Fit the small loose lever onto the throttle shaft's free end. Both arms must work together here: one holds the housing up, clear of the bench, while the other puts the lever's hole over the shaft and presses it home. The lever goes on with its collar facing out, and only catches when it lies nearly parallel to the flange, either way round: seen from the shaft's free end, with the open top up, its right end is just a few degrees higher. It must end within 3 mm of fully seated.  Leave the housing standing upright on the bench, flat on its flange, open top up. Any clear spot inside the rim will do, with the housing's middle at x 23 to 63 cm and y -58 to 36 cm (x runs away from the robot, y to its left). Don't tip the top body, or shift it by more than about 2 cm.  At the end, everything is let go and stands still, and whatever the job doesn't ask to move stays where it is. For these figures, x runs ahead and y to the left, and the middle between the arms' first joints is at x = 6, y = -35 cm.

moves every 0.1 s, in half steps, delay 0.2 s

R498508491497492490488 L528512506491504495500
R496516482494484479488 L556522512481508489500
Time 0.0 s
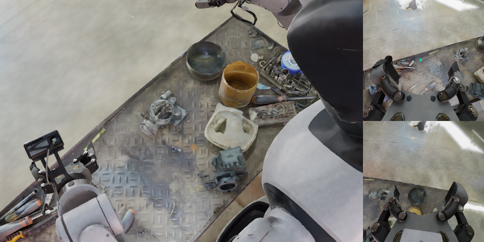C566 R522729449434558548559499581121e618742393 L438722325458557571587503549121e503734231

R496510488496488482493 L548516516485508491500e468456469
R496510488496488482487e512460544 L548516516484508492495e461444464
R495516481494484477488e517450553 L559528510476510489495
R505510496499488480493 L550520512483510491500
R499508493498488481487 L547516514484508492500e463448489
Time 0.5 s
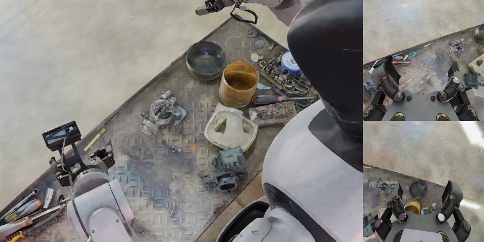C566 R521734444441572536547495588099e618735401 L452728328469572563590501543117e496726227

R496516482494484477488e520426558 L561522516480510488500e451434490
R502510496498488481493 L546518510482510494500
R504508499498490481487 L544518511484508492494
R498516484494484477488e499430537 L558524515480508488494e461464525
R501510494498488481493 L548516516485508491500e465458517
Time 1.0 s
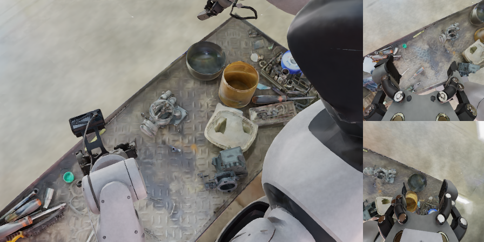C566 R520737440448582526536492593084e620723410 L463733331479581554593499537116e487717228

R500508497501490482487 L543516509482508494500
R498516484495484478488 L556522512479510489500
R500508490498486481493 L546516512484510492500
R501508494498488481487e482440516 L541516511484508492495
R499514486494486477488 L557522514480508488495
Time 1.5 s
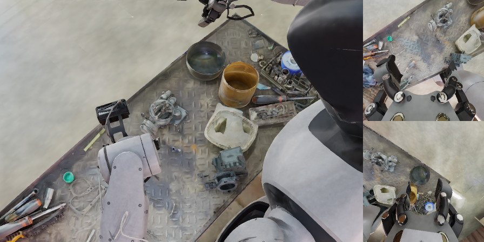C566 R520742436462591516521492597064e617709416 L478738335492591541595495530111e479708235

R498508494498490481493 L544518511484508492500
R494508489498488484487 L544516511484508492500
R496514482495484478488 L557522514479508489500
R497510490498488481493e467448500 L544516514484508492500
R495508491498492484487 L546516512484508492495
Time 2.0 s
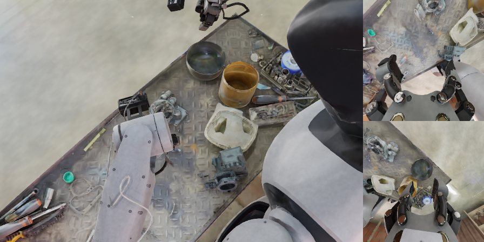C566 R520746432477597508508494599045e611698419 L491744338503596526596490525107e472699245

R496514485496494482488 L557522514480508488495
R496512485497496487493 L544518511484508492500
R496512485499500488491 L544518511484508492500
R495518481497504487492e469474489 L557522514480510488500
R495514484497502490495 L546518512484508490500
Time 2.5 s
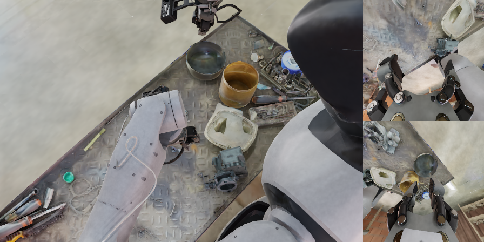C566 R519749428490599503502497600028e603689417 L504748341513599510597485520103e469694261

R496512485499508493500 L546518512483506491494
R497518480497514492500 L558524512479508489494e509484572
R495518478498510494500e481478492 L547520511484508492500
R497520480499516496500e485474494 L543518512484508492500
R498518484502524496500 L557522514480508488500
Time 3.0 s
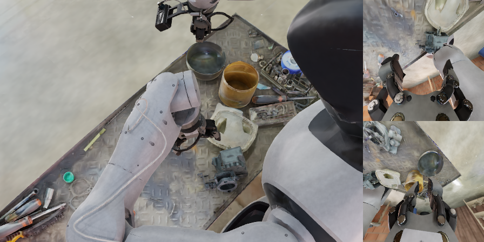C566 R518754422498600499511501599022e597686415 L519754344524597491596478516097e470691279

R496516482500516497500 L547520511484508490500
R494520477500518500500 L540528509487506493495e518492552
R495524474500526500500e491486495 L540534509487506493495e521492552
R499522476499520498500e491480495 L532532505489506496500
R500510490502514499500 L518532504
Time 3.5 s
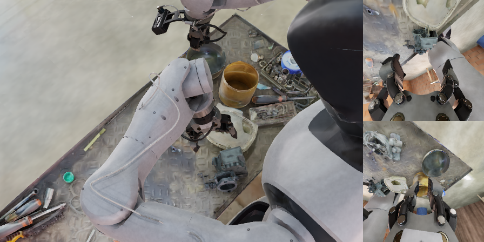C566 R516759417499600499532501595022e594684414 L532761347532592476595470513093e475691291

R497508490500512500500 L513532500
R499510488500510500500 L510530497e507486515
R499510488500508500500e492486496 L509524498e505474516
R499508488e491480495 L500518500
R500502497502504499500 L501514502
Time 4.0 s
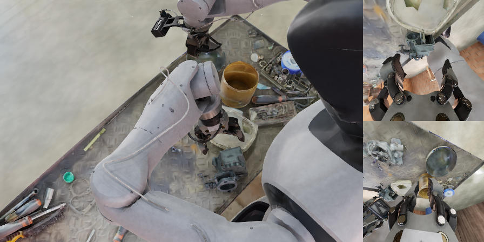C566 R516762415499600500542500591022e593682414 L535767347533591474594470513093e477691297

R499502496 L503514500
R499504496500504500500 L504514499e506480513
R499504496500506500500 L504514499e507474515
R499506493e493486495 L497512500
R499504493499502498500e492484493 L499508498
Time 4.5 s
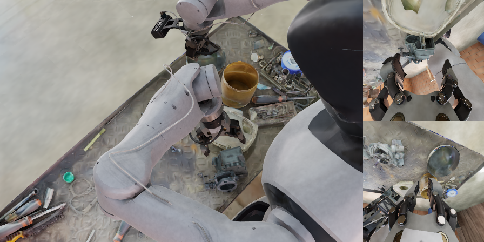C566 R516762415500600500547500588022e592680413 L536771347533591474594470513093e478689299

hold
Le502492506
Le502492506
hold
hold
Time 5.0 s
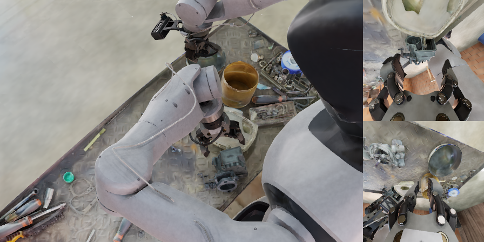C566 R516763414500600500547500588022e591679412 L536772347532591474595470513093e479687300

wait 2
L502504499497500500500
L504508499
L505512496498502501500
L505512496
L505512496498500501500e507488512
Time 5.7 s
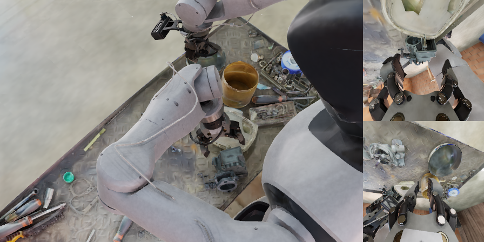C566 R516763414500600500547500588022e591678412 L537773347532591473595471513093e479687301

L505512496497500502500e508484514
L500512497
L502512499
L502512496500500503500
L503512495
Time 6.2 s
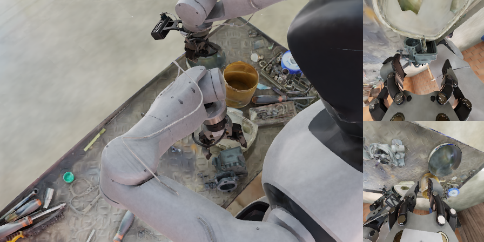C566 R516763414500600500547500588022e591678412 L538776346531591471595472513093e481686304

L506510495497500502500
L505512496e509494511
L505512496
L500512497500500503500
L502510496500500503500
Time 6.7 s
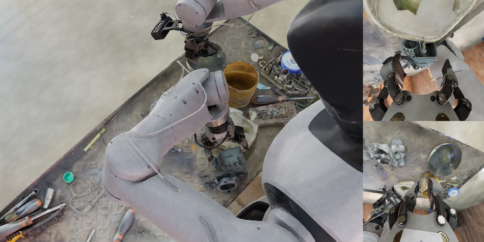C566 R516763414500600500547500588022e591678412 L539779345529591470596474513093e482686305

L503512495498500504500
L505512496
L505512496
L502512496
L502514496
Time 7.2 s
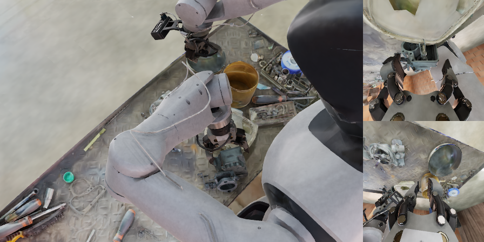C566 R516763414500600500547500588022e591678412 L540781345527591469596476513093e483687306

L503514495
L502508496
L500506497
L502506499
L500508497
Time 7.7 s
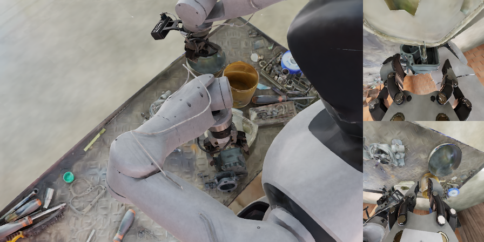C566 R516763414500600500547500588022e591678412 L541783344527591469596476513093e483688307

L500508497
L500508497
L500508497
L500508497
L500500500
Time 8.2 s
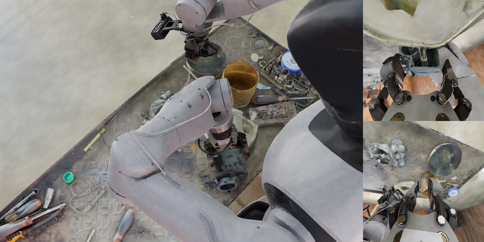C566 R516763414500600500547500588022e591678412 L541785343527591469596476513093e483689307

hold
L500498500
hold
L500500500500500500460
L500500500500500500460
L500502500500500500460
L496504498500500500460
L496504498500500500460
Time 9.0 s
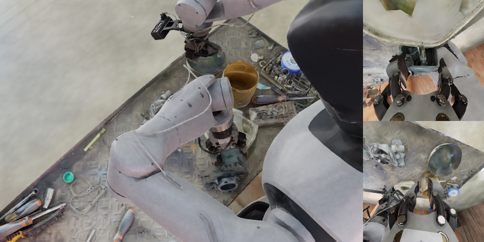C566 R516763414500600500547500588022e591678412 L542784344528591469596475513072e483689306

L496504498500500500460
L499494488515500503490
L499486480529500505490
L498478471532500502490
L500476472534500501490
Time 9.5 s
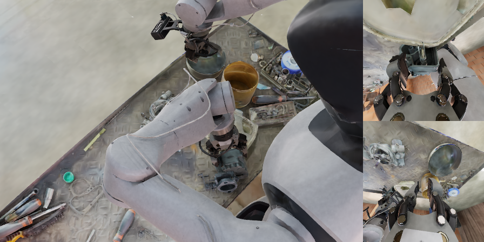C566 R516763414500600500547500588022e591678412 L542783343526594477596476511071e481688303

L500478472534500504490
Re498484497 L503480472534500504490
Re496482495 L504482469534500501490
R499498506 L502484468532500502490
L490480472525498503490
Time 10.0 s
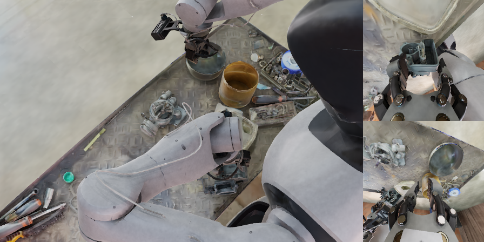C566 R516763413500600499548500588022e591677412 L542779337523597508597476503071e472685285

L480476478521496501490
L457466494514490502490
L444456503506488501490
L457466511504492502490
L457464514504492502490
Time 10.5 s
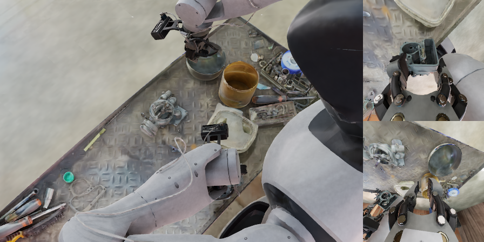C566 R516763414500600500547500588022e590676412 L534772331521594526597477505070e468682265

Re498486497 L449458510503490500490
Re496484495 L453466514506490501490
L453466514506490501490
L444460506504488502490
L449464513505490503490
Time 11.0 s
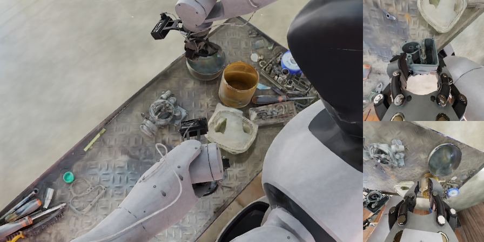C566 R516763414500600500547500588022e590675411 L525766332519594528597477512070e468677255

R488504472497498502500 L453468512504490502490
R477506445494496505500 L451466506503490500490e510502454
R475508430491494505500 L442464507505488503490e511502453
R477514429491494505500 L441464509507486502490
R479518428491494505500 L440466504506486501490
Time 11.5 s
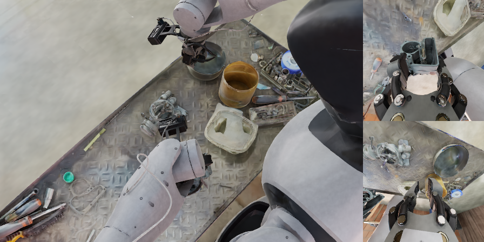C566 R513763407498600498546503589022e588676410 L512759332515594530595478521070e470675245

R481518428491494505500 L439466507504486502490
R483518430492494503500 L438464506504486502490
R483520427492496503500 L437462504505486503490
R486522427491496502500 L435464505505484503490
R487524429493494501500 L438464506507486502490
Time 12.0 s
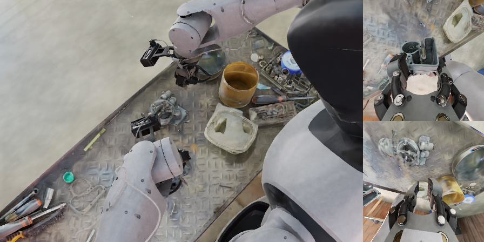C566 R507767391493599491542511590022e585679408 L498752331511594532592478532069e473674235

R487524429494496502500 L436462502507486502490
R489522427494496502500e484534490 L436462502505486503490
R491524428494496502500e484538487 L437462504504486502490
R490528423492496503500 L435462505504486502490
R491526428494494502500 L435462505505484503490
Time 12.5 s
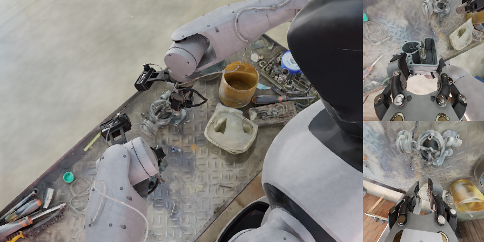C566 R503773373491599486539517591022e579686405 L482745329506594535587478544069e476674229

R493530437494496499500 L434460504505484503490
R494534444496498501500 L430458502505484503490
R495532455496498501500 L437460504505486503490e502508493
R499538470 L465472504505492503490e502508496
R499544486 L489486506
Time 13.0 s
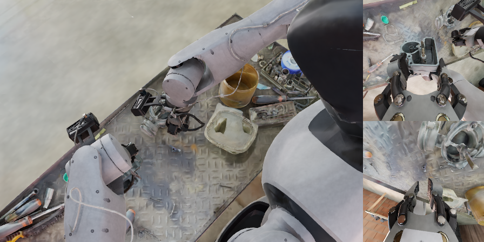C566 R500780359489598482536521591022e575693401 L468739329500593536581479554069e477674227

R502544493 L498492504
R505526496 L497490505
R503520498 L495490507
R502522499 L495490507
R504524499 L497490505
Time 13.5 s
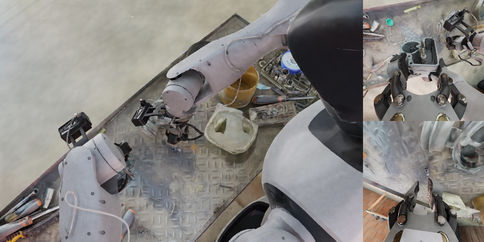C566 R500788356489598481535522591022e574698399 L465738329499593537580479555069e477675227

R502520499 L497492502
R502516499 L498496501
R502514499
R503516500
R503516500
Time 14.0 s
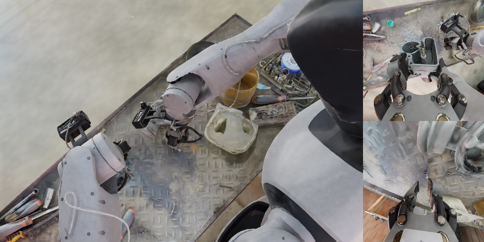C566 R500792356489598481535522591022e574700398 L465737329498593538580479556069e477674227

R502512499
R502506499
R502504499
R502504499
R502504499
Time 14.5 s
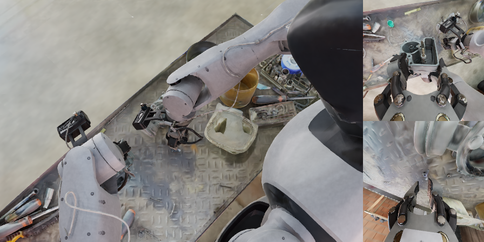C566 R500794356490598481535522591022e573702397 L465736329498592538580479556069e477674227

hold
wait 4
R500506500
R500512500
R503516500
R503516500
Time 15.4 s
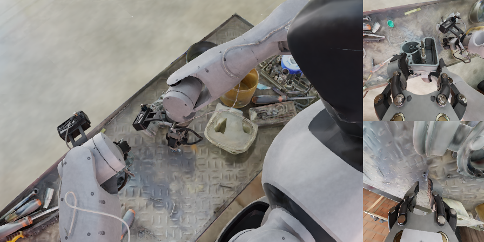C566 R500795356490598481535522591022e573702397 L465736329498592538580479556069e477674227

R500516500
R500516500
R500516500
R501514502
R501510502
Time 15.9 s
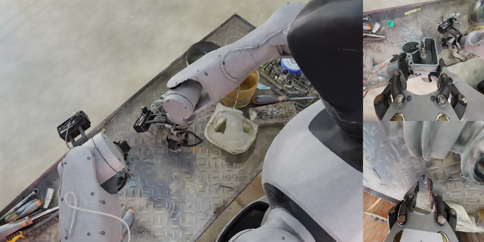C566 R500798356490598481535522591022e573704396 L465736329498592538580479555069e477674227

R501510502
R500510500
R500510500
R500500500
R500500500
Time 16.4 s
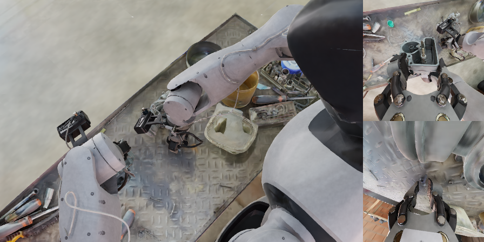C566 R500801356490598481535522591021e573705395 L465736329498592538580479555069e477674227

R500498500
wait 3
R501502502
hold
R500502500500500500478
R500502500500500500478
R500502500500500500488
R500502500500500500488
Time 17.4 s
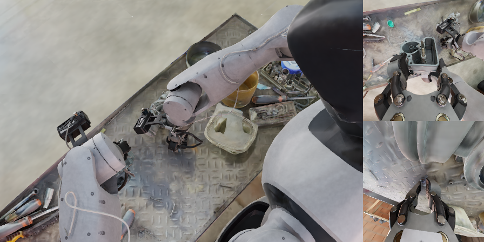C566 R500801356490598481535522591012e573705395 L465736329498592538580479555069e477674227

R500502500500500500488
R501482502
R501460502
R497434502
R496422501
R497420500494500502490 L501500504
R502424499490500503490 L503500508
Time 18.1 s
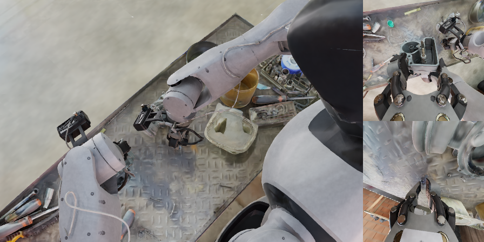C566 R500790356490598481535521591012e575700398 L465736329498592538580479555069e477674227

R507436499477504503490 L508498514
R513444497465504504490 L511498517502500499490
R517446499457508506490 L514498524503500500490
R520444497452512507490e575538543 L515500526503498500490
R519442498449518510490e581548538 L522500531
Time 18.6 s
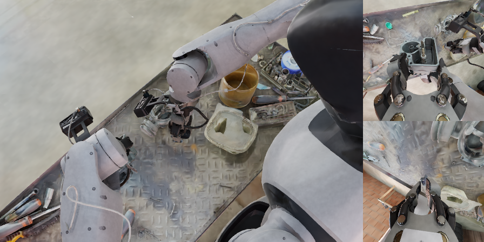C566 R502775354487591462535540584012e582697405 L466736332498592539580478555069e476674229

R516440495446522509490 L523500533503498500490
R513440500448526508490 L524498537
R510442503448530508490 L524498537503500500490
R507448505452534507490 L524498537504500499490
R505452506454536506490 L523500535504498502490
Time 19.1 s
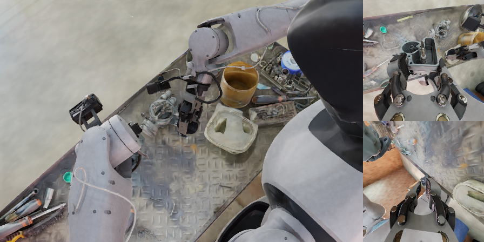C566 R506759352470563429542576549012e601707413 L471735341497591542580477556069e474673235

R503454508455538505490 L524500534
R501462512456540502490 L526498536503500500490
R500468513459542499490e574552480 L522498534e490510529
R500472513460542498490e573550476 L516500530503498500490e491510527
R501476512462542497490 L515502526
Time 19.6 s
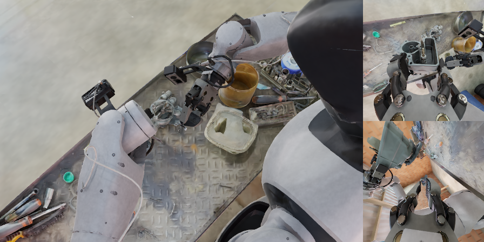C566 R505747354441530425547588499012e619717413 L477734350496589545579475556069e471672243

R501482514466542496490 L513500520503500500490
R502486516469538494490 L507500515
R504490515473534491490 L505500509
R500492513477532493490 L504502505
R499494508478530495490
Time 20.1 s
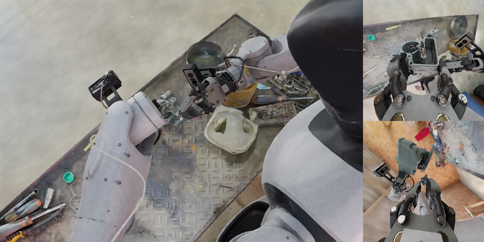C566 R504742359416513446541580455012e633726408 L480733355495588547579474556069e470673247

R484502492483520495490
R469508476493508498490
R462506471
R465508475
R469506481e471524482 Le503486500
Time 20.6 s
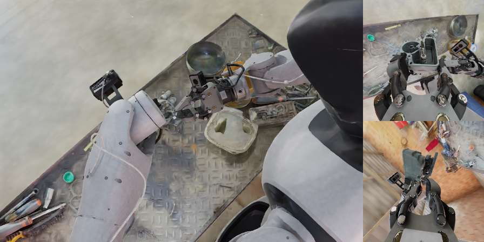C566 R498743358408510461534571438012e633732403 L481734356495588547579474556069e470673248

R474504483e474522483 Le503484500
R485502491
R495500497
hold
hold
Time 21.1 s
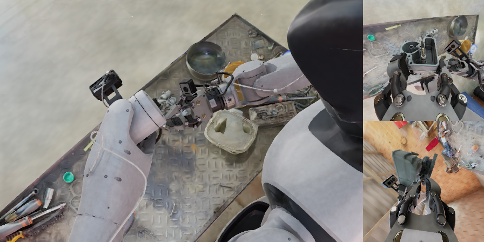C566 R493744354408510461534571438012e628736401 L481734356495588547579474556069e470672248

hold
hold
hold
hold
R496502498498498497490
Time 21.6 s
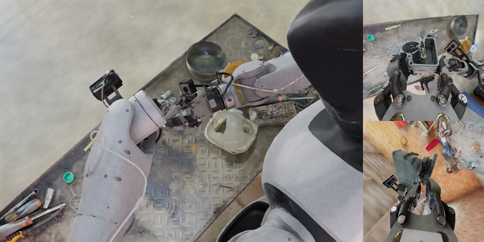C566 R493744354408510461534571438012e627736401 L481734356495588547579474556069e470671248

R491504495496496495490
R490498497
R490496497
R491500495
R489500493
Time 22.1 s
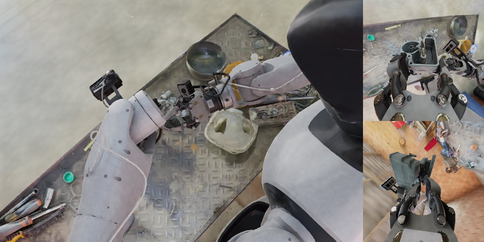C566 R492745353409511460536569438012e626736400 L481734356495588547579474556069e470671248

R489502493
R492502493
R492502493
R492500493
R492500493
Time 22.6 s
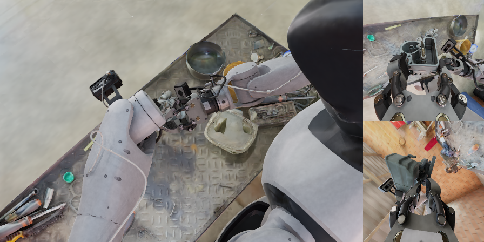C566 R490746352409511460536569438012e623737399 L481734356495588547579474556069e470671248

R492502493
R493502491
R500500500 L506498501
R500500500 L507498499
L506498501
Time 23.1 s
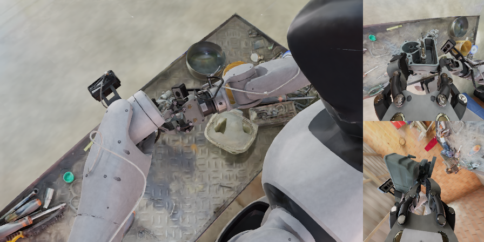C566 R488746351409511460536570438012e622737399 L480734356494588547578475557069e470671248

hold
hold
R498500501500502500514
R498500501500502500505
hold
L500504497
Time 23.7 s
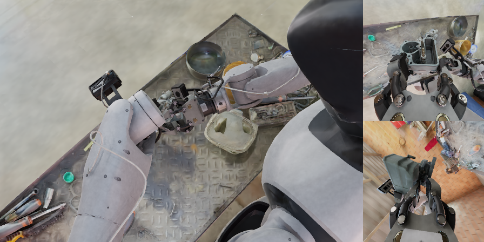C566 R488746351409511460536570438016e622737399 L480733356495588547579474556069e470671248

hold
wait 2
R505498503
R511496507
R526490520
R539486530
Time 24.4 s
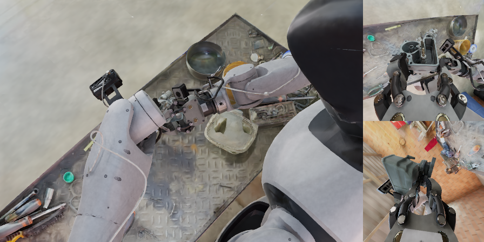C566 R489746352409511460536570438016e624736400 L481734356495588547579474556069e470671248

R548486541502500499508 L516514498499510506490
R550486547502498499508 L535530493500522513490
R541488542 L537530491499522511490
R539490546500502497509 L532526492499518508490
R543486548499500498508 L532526495499520511490
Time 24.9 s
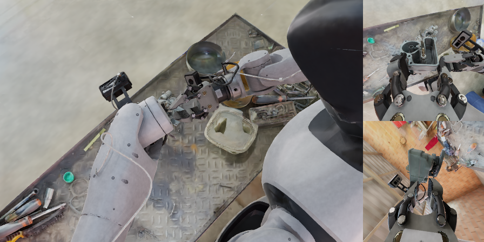C566 R499741361409511460535570438023e634731404 L486738354496588547586480547069e470672248

R545484556502500499505 L538530493499522511490
R530492538 L525518496501514507490
R530490538502500499509e534482501 L522518498501514507490
R539484543500498500509e541476501 L527522499501520512490
R546484558502502499505 L538530493499522511490
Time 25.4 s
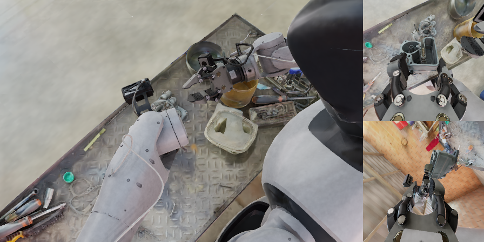C566 R507737371409511460536570438033e643724406 L492744353495588547593486535069e469672250

R530494535 L523520494499514506490
R530492535500500497508 L521520494502512506490
R539484543499498498508 L521524494503514510490
R544484559502500499505 L531532488501516507490
R528494539 L521520494501510504490
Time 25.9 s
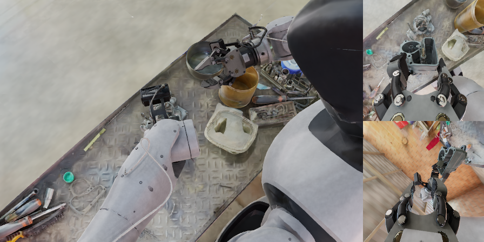C566 R516733381409510460536569438044e652718407 L499750351495588548598494520069e469673252

R511502517 L520528489504508505490
R504502502 L525542483509512508490
L528556468509508505490
L524560463511504501490
L517556464513502500490
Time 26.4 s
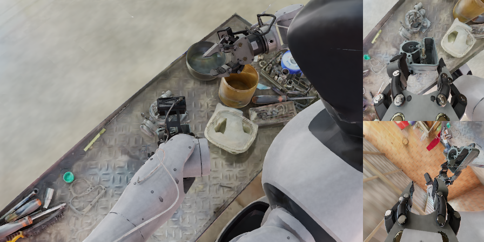C566 R520731388409511460536570438047e656713407 L505758348495585552599499510069e469676251

L516554462514500499490
L512544467517500499490
L511536469517502499490
L508526471522502498490
L504522469524500499490e524524440
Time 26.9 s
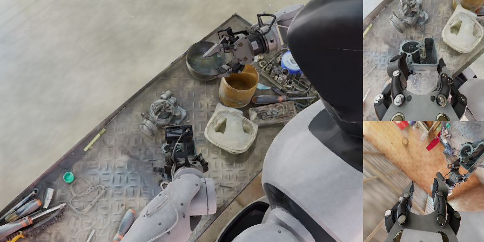C566 R520731388409511460536570438047e656713407 L508771340495577564600499509069e471684242

L500518464528500500490e529522436
L502516460530500499490
L503518462528500500490
L504518466523500500490
L506514475519502498490
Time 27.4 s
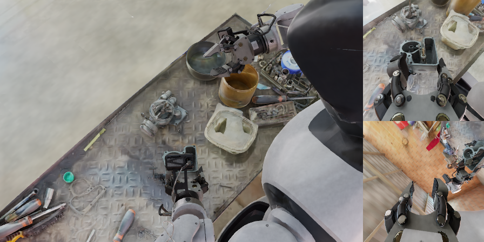C566 R520731388409511460536570438047e656713407 L508776331496555583600497507069e476689229

L506510485510502500490
L504510486507500499490
L506510485509500498490
L506512485509500498490
L506512485507502499490
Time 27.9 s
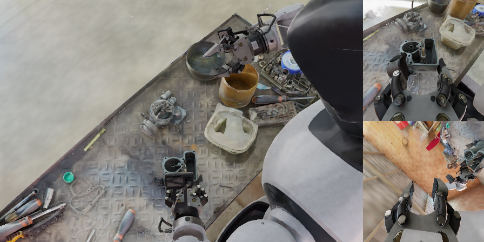C566 R520731388409511460536570438047e656713407 L508777328496544590600496506069e478692227

L506512485507502499490
L506512485507500499490
L506512488504500499490
L507510492
L505508493
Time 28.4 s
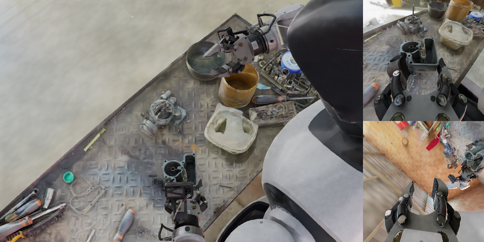C566 R520731388409511460536570438047e656713407 L508778325496536593600496506069e478694228

L505508493
L505508493
L506508495
L505506496
L505504496
L503504498
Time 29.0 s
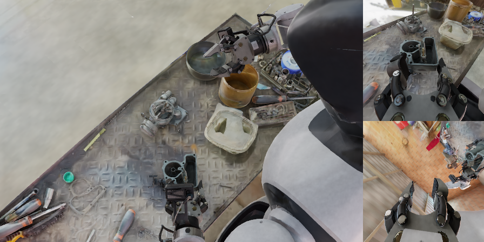C566 R520731388409511460536570438047e656713407 L508779325496537593600496506069e478694228

hold
hold
hold
L502502496504502499490
L501506494509502498490
L499508493510500500490
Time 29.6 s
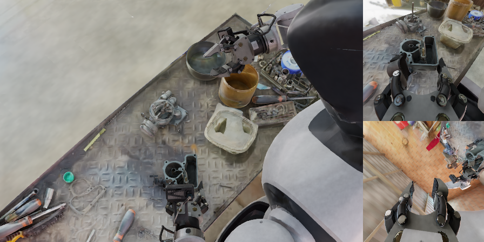C566 R520731388409511460536570438047e656713407 L509780325496537593600496505069e478695229

L499508493508500501490
L499510493508500501490
L499508496507500499490
L499510496506500501490
L499510496
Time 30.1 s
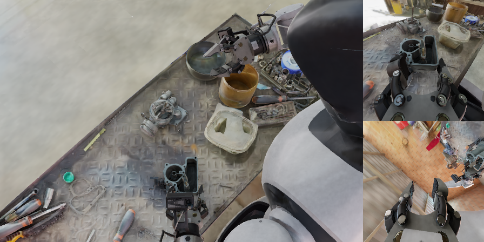C566 R520731388409511460536570438047e656713407 L509781323497529596600495505069e477698230

L499508498503500500490
L499510498
L500500500
L500500500500500500490
hold
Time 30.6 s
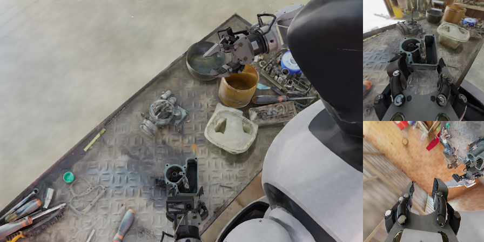C566 R520731388409511460536570438047e656713407 L509783322497525597600495504069e477701232

hold
hold
hold
L500500500500500500521
L500500500500500500521
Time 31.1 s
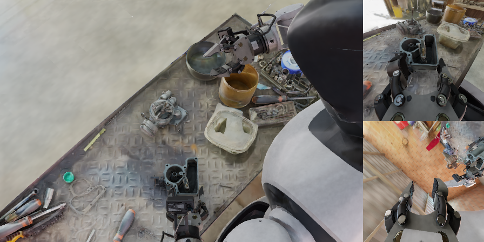C566 R520731388409511460536570438047e656713407 L509783322497525597600495504069e477701232

L500500500500500500517
hold
hold
hold
hold
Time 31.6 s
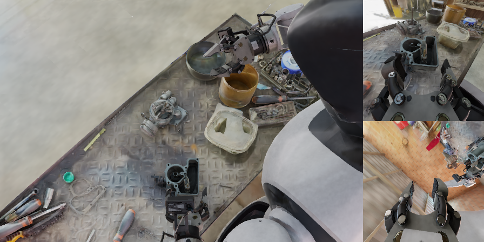C566 R520731388409511460536570438047e656713407 L509783322498525597600495504088e478700231

L500490477
L501480453
L491470443
L483462447
L466448453
L452438456
L439428459
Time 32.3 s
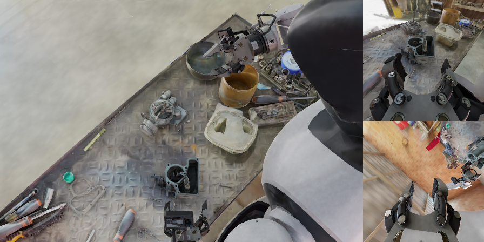C566 R520731388409511460536570438047e656713407 L508776311499526597600494503088e483691220

L435424460
L455450479502496506500
L479482496502496506500e511486494
L498496501e494496505
hold
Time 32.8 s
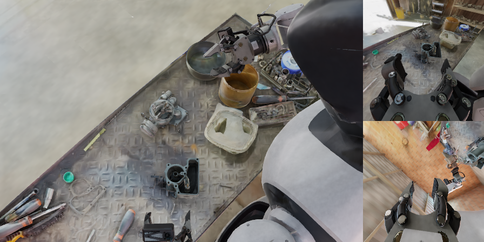C566 R520731388409511460536570438047e656713407 L497762302497525597600495504088e500676203

hold
hold
hold
hold
hold
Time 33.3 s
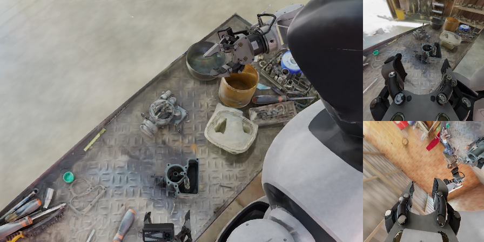C566 R520731388409511460536570438047e656713407 L497761302497525597600495504088e499676203

hold
hold
hold
hold
hold
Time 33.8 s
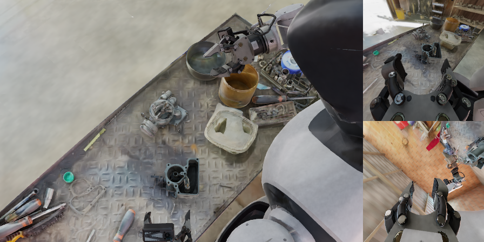C566 R520731388409511460536570438047e656713407 L497761302497525597600495504088e499676203

hold
hold
hold
hold
hold
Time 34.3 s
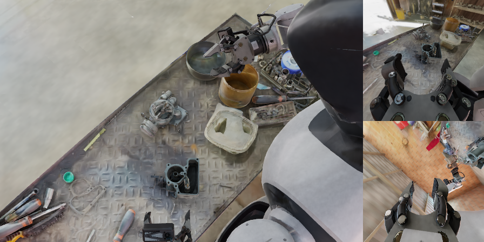C566 R520731388409511460536570438047e656713407 L497761302497525597600495504088e499676203

done
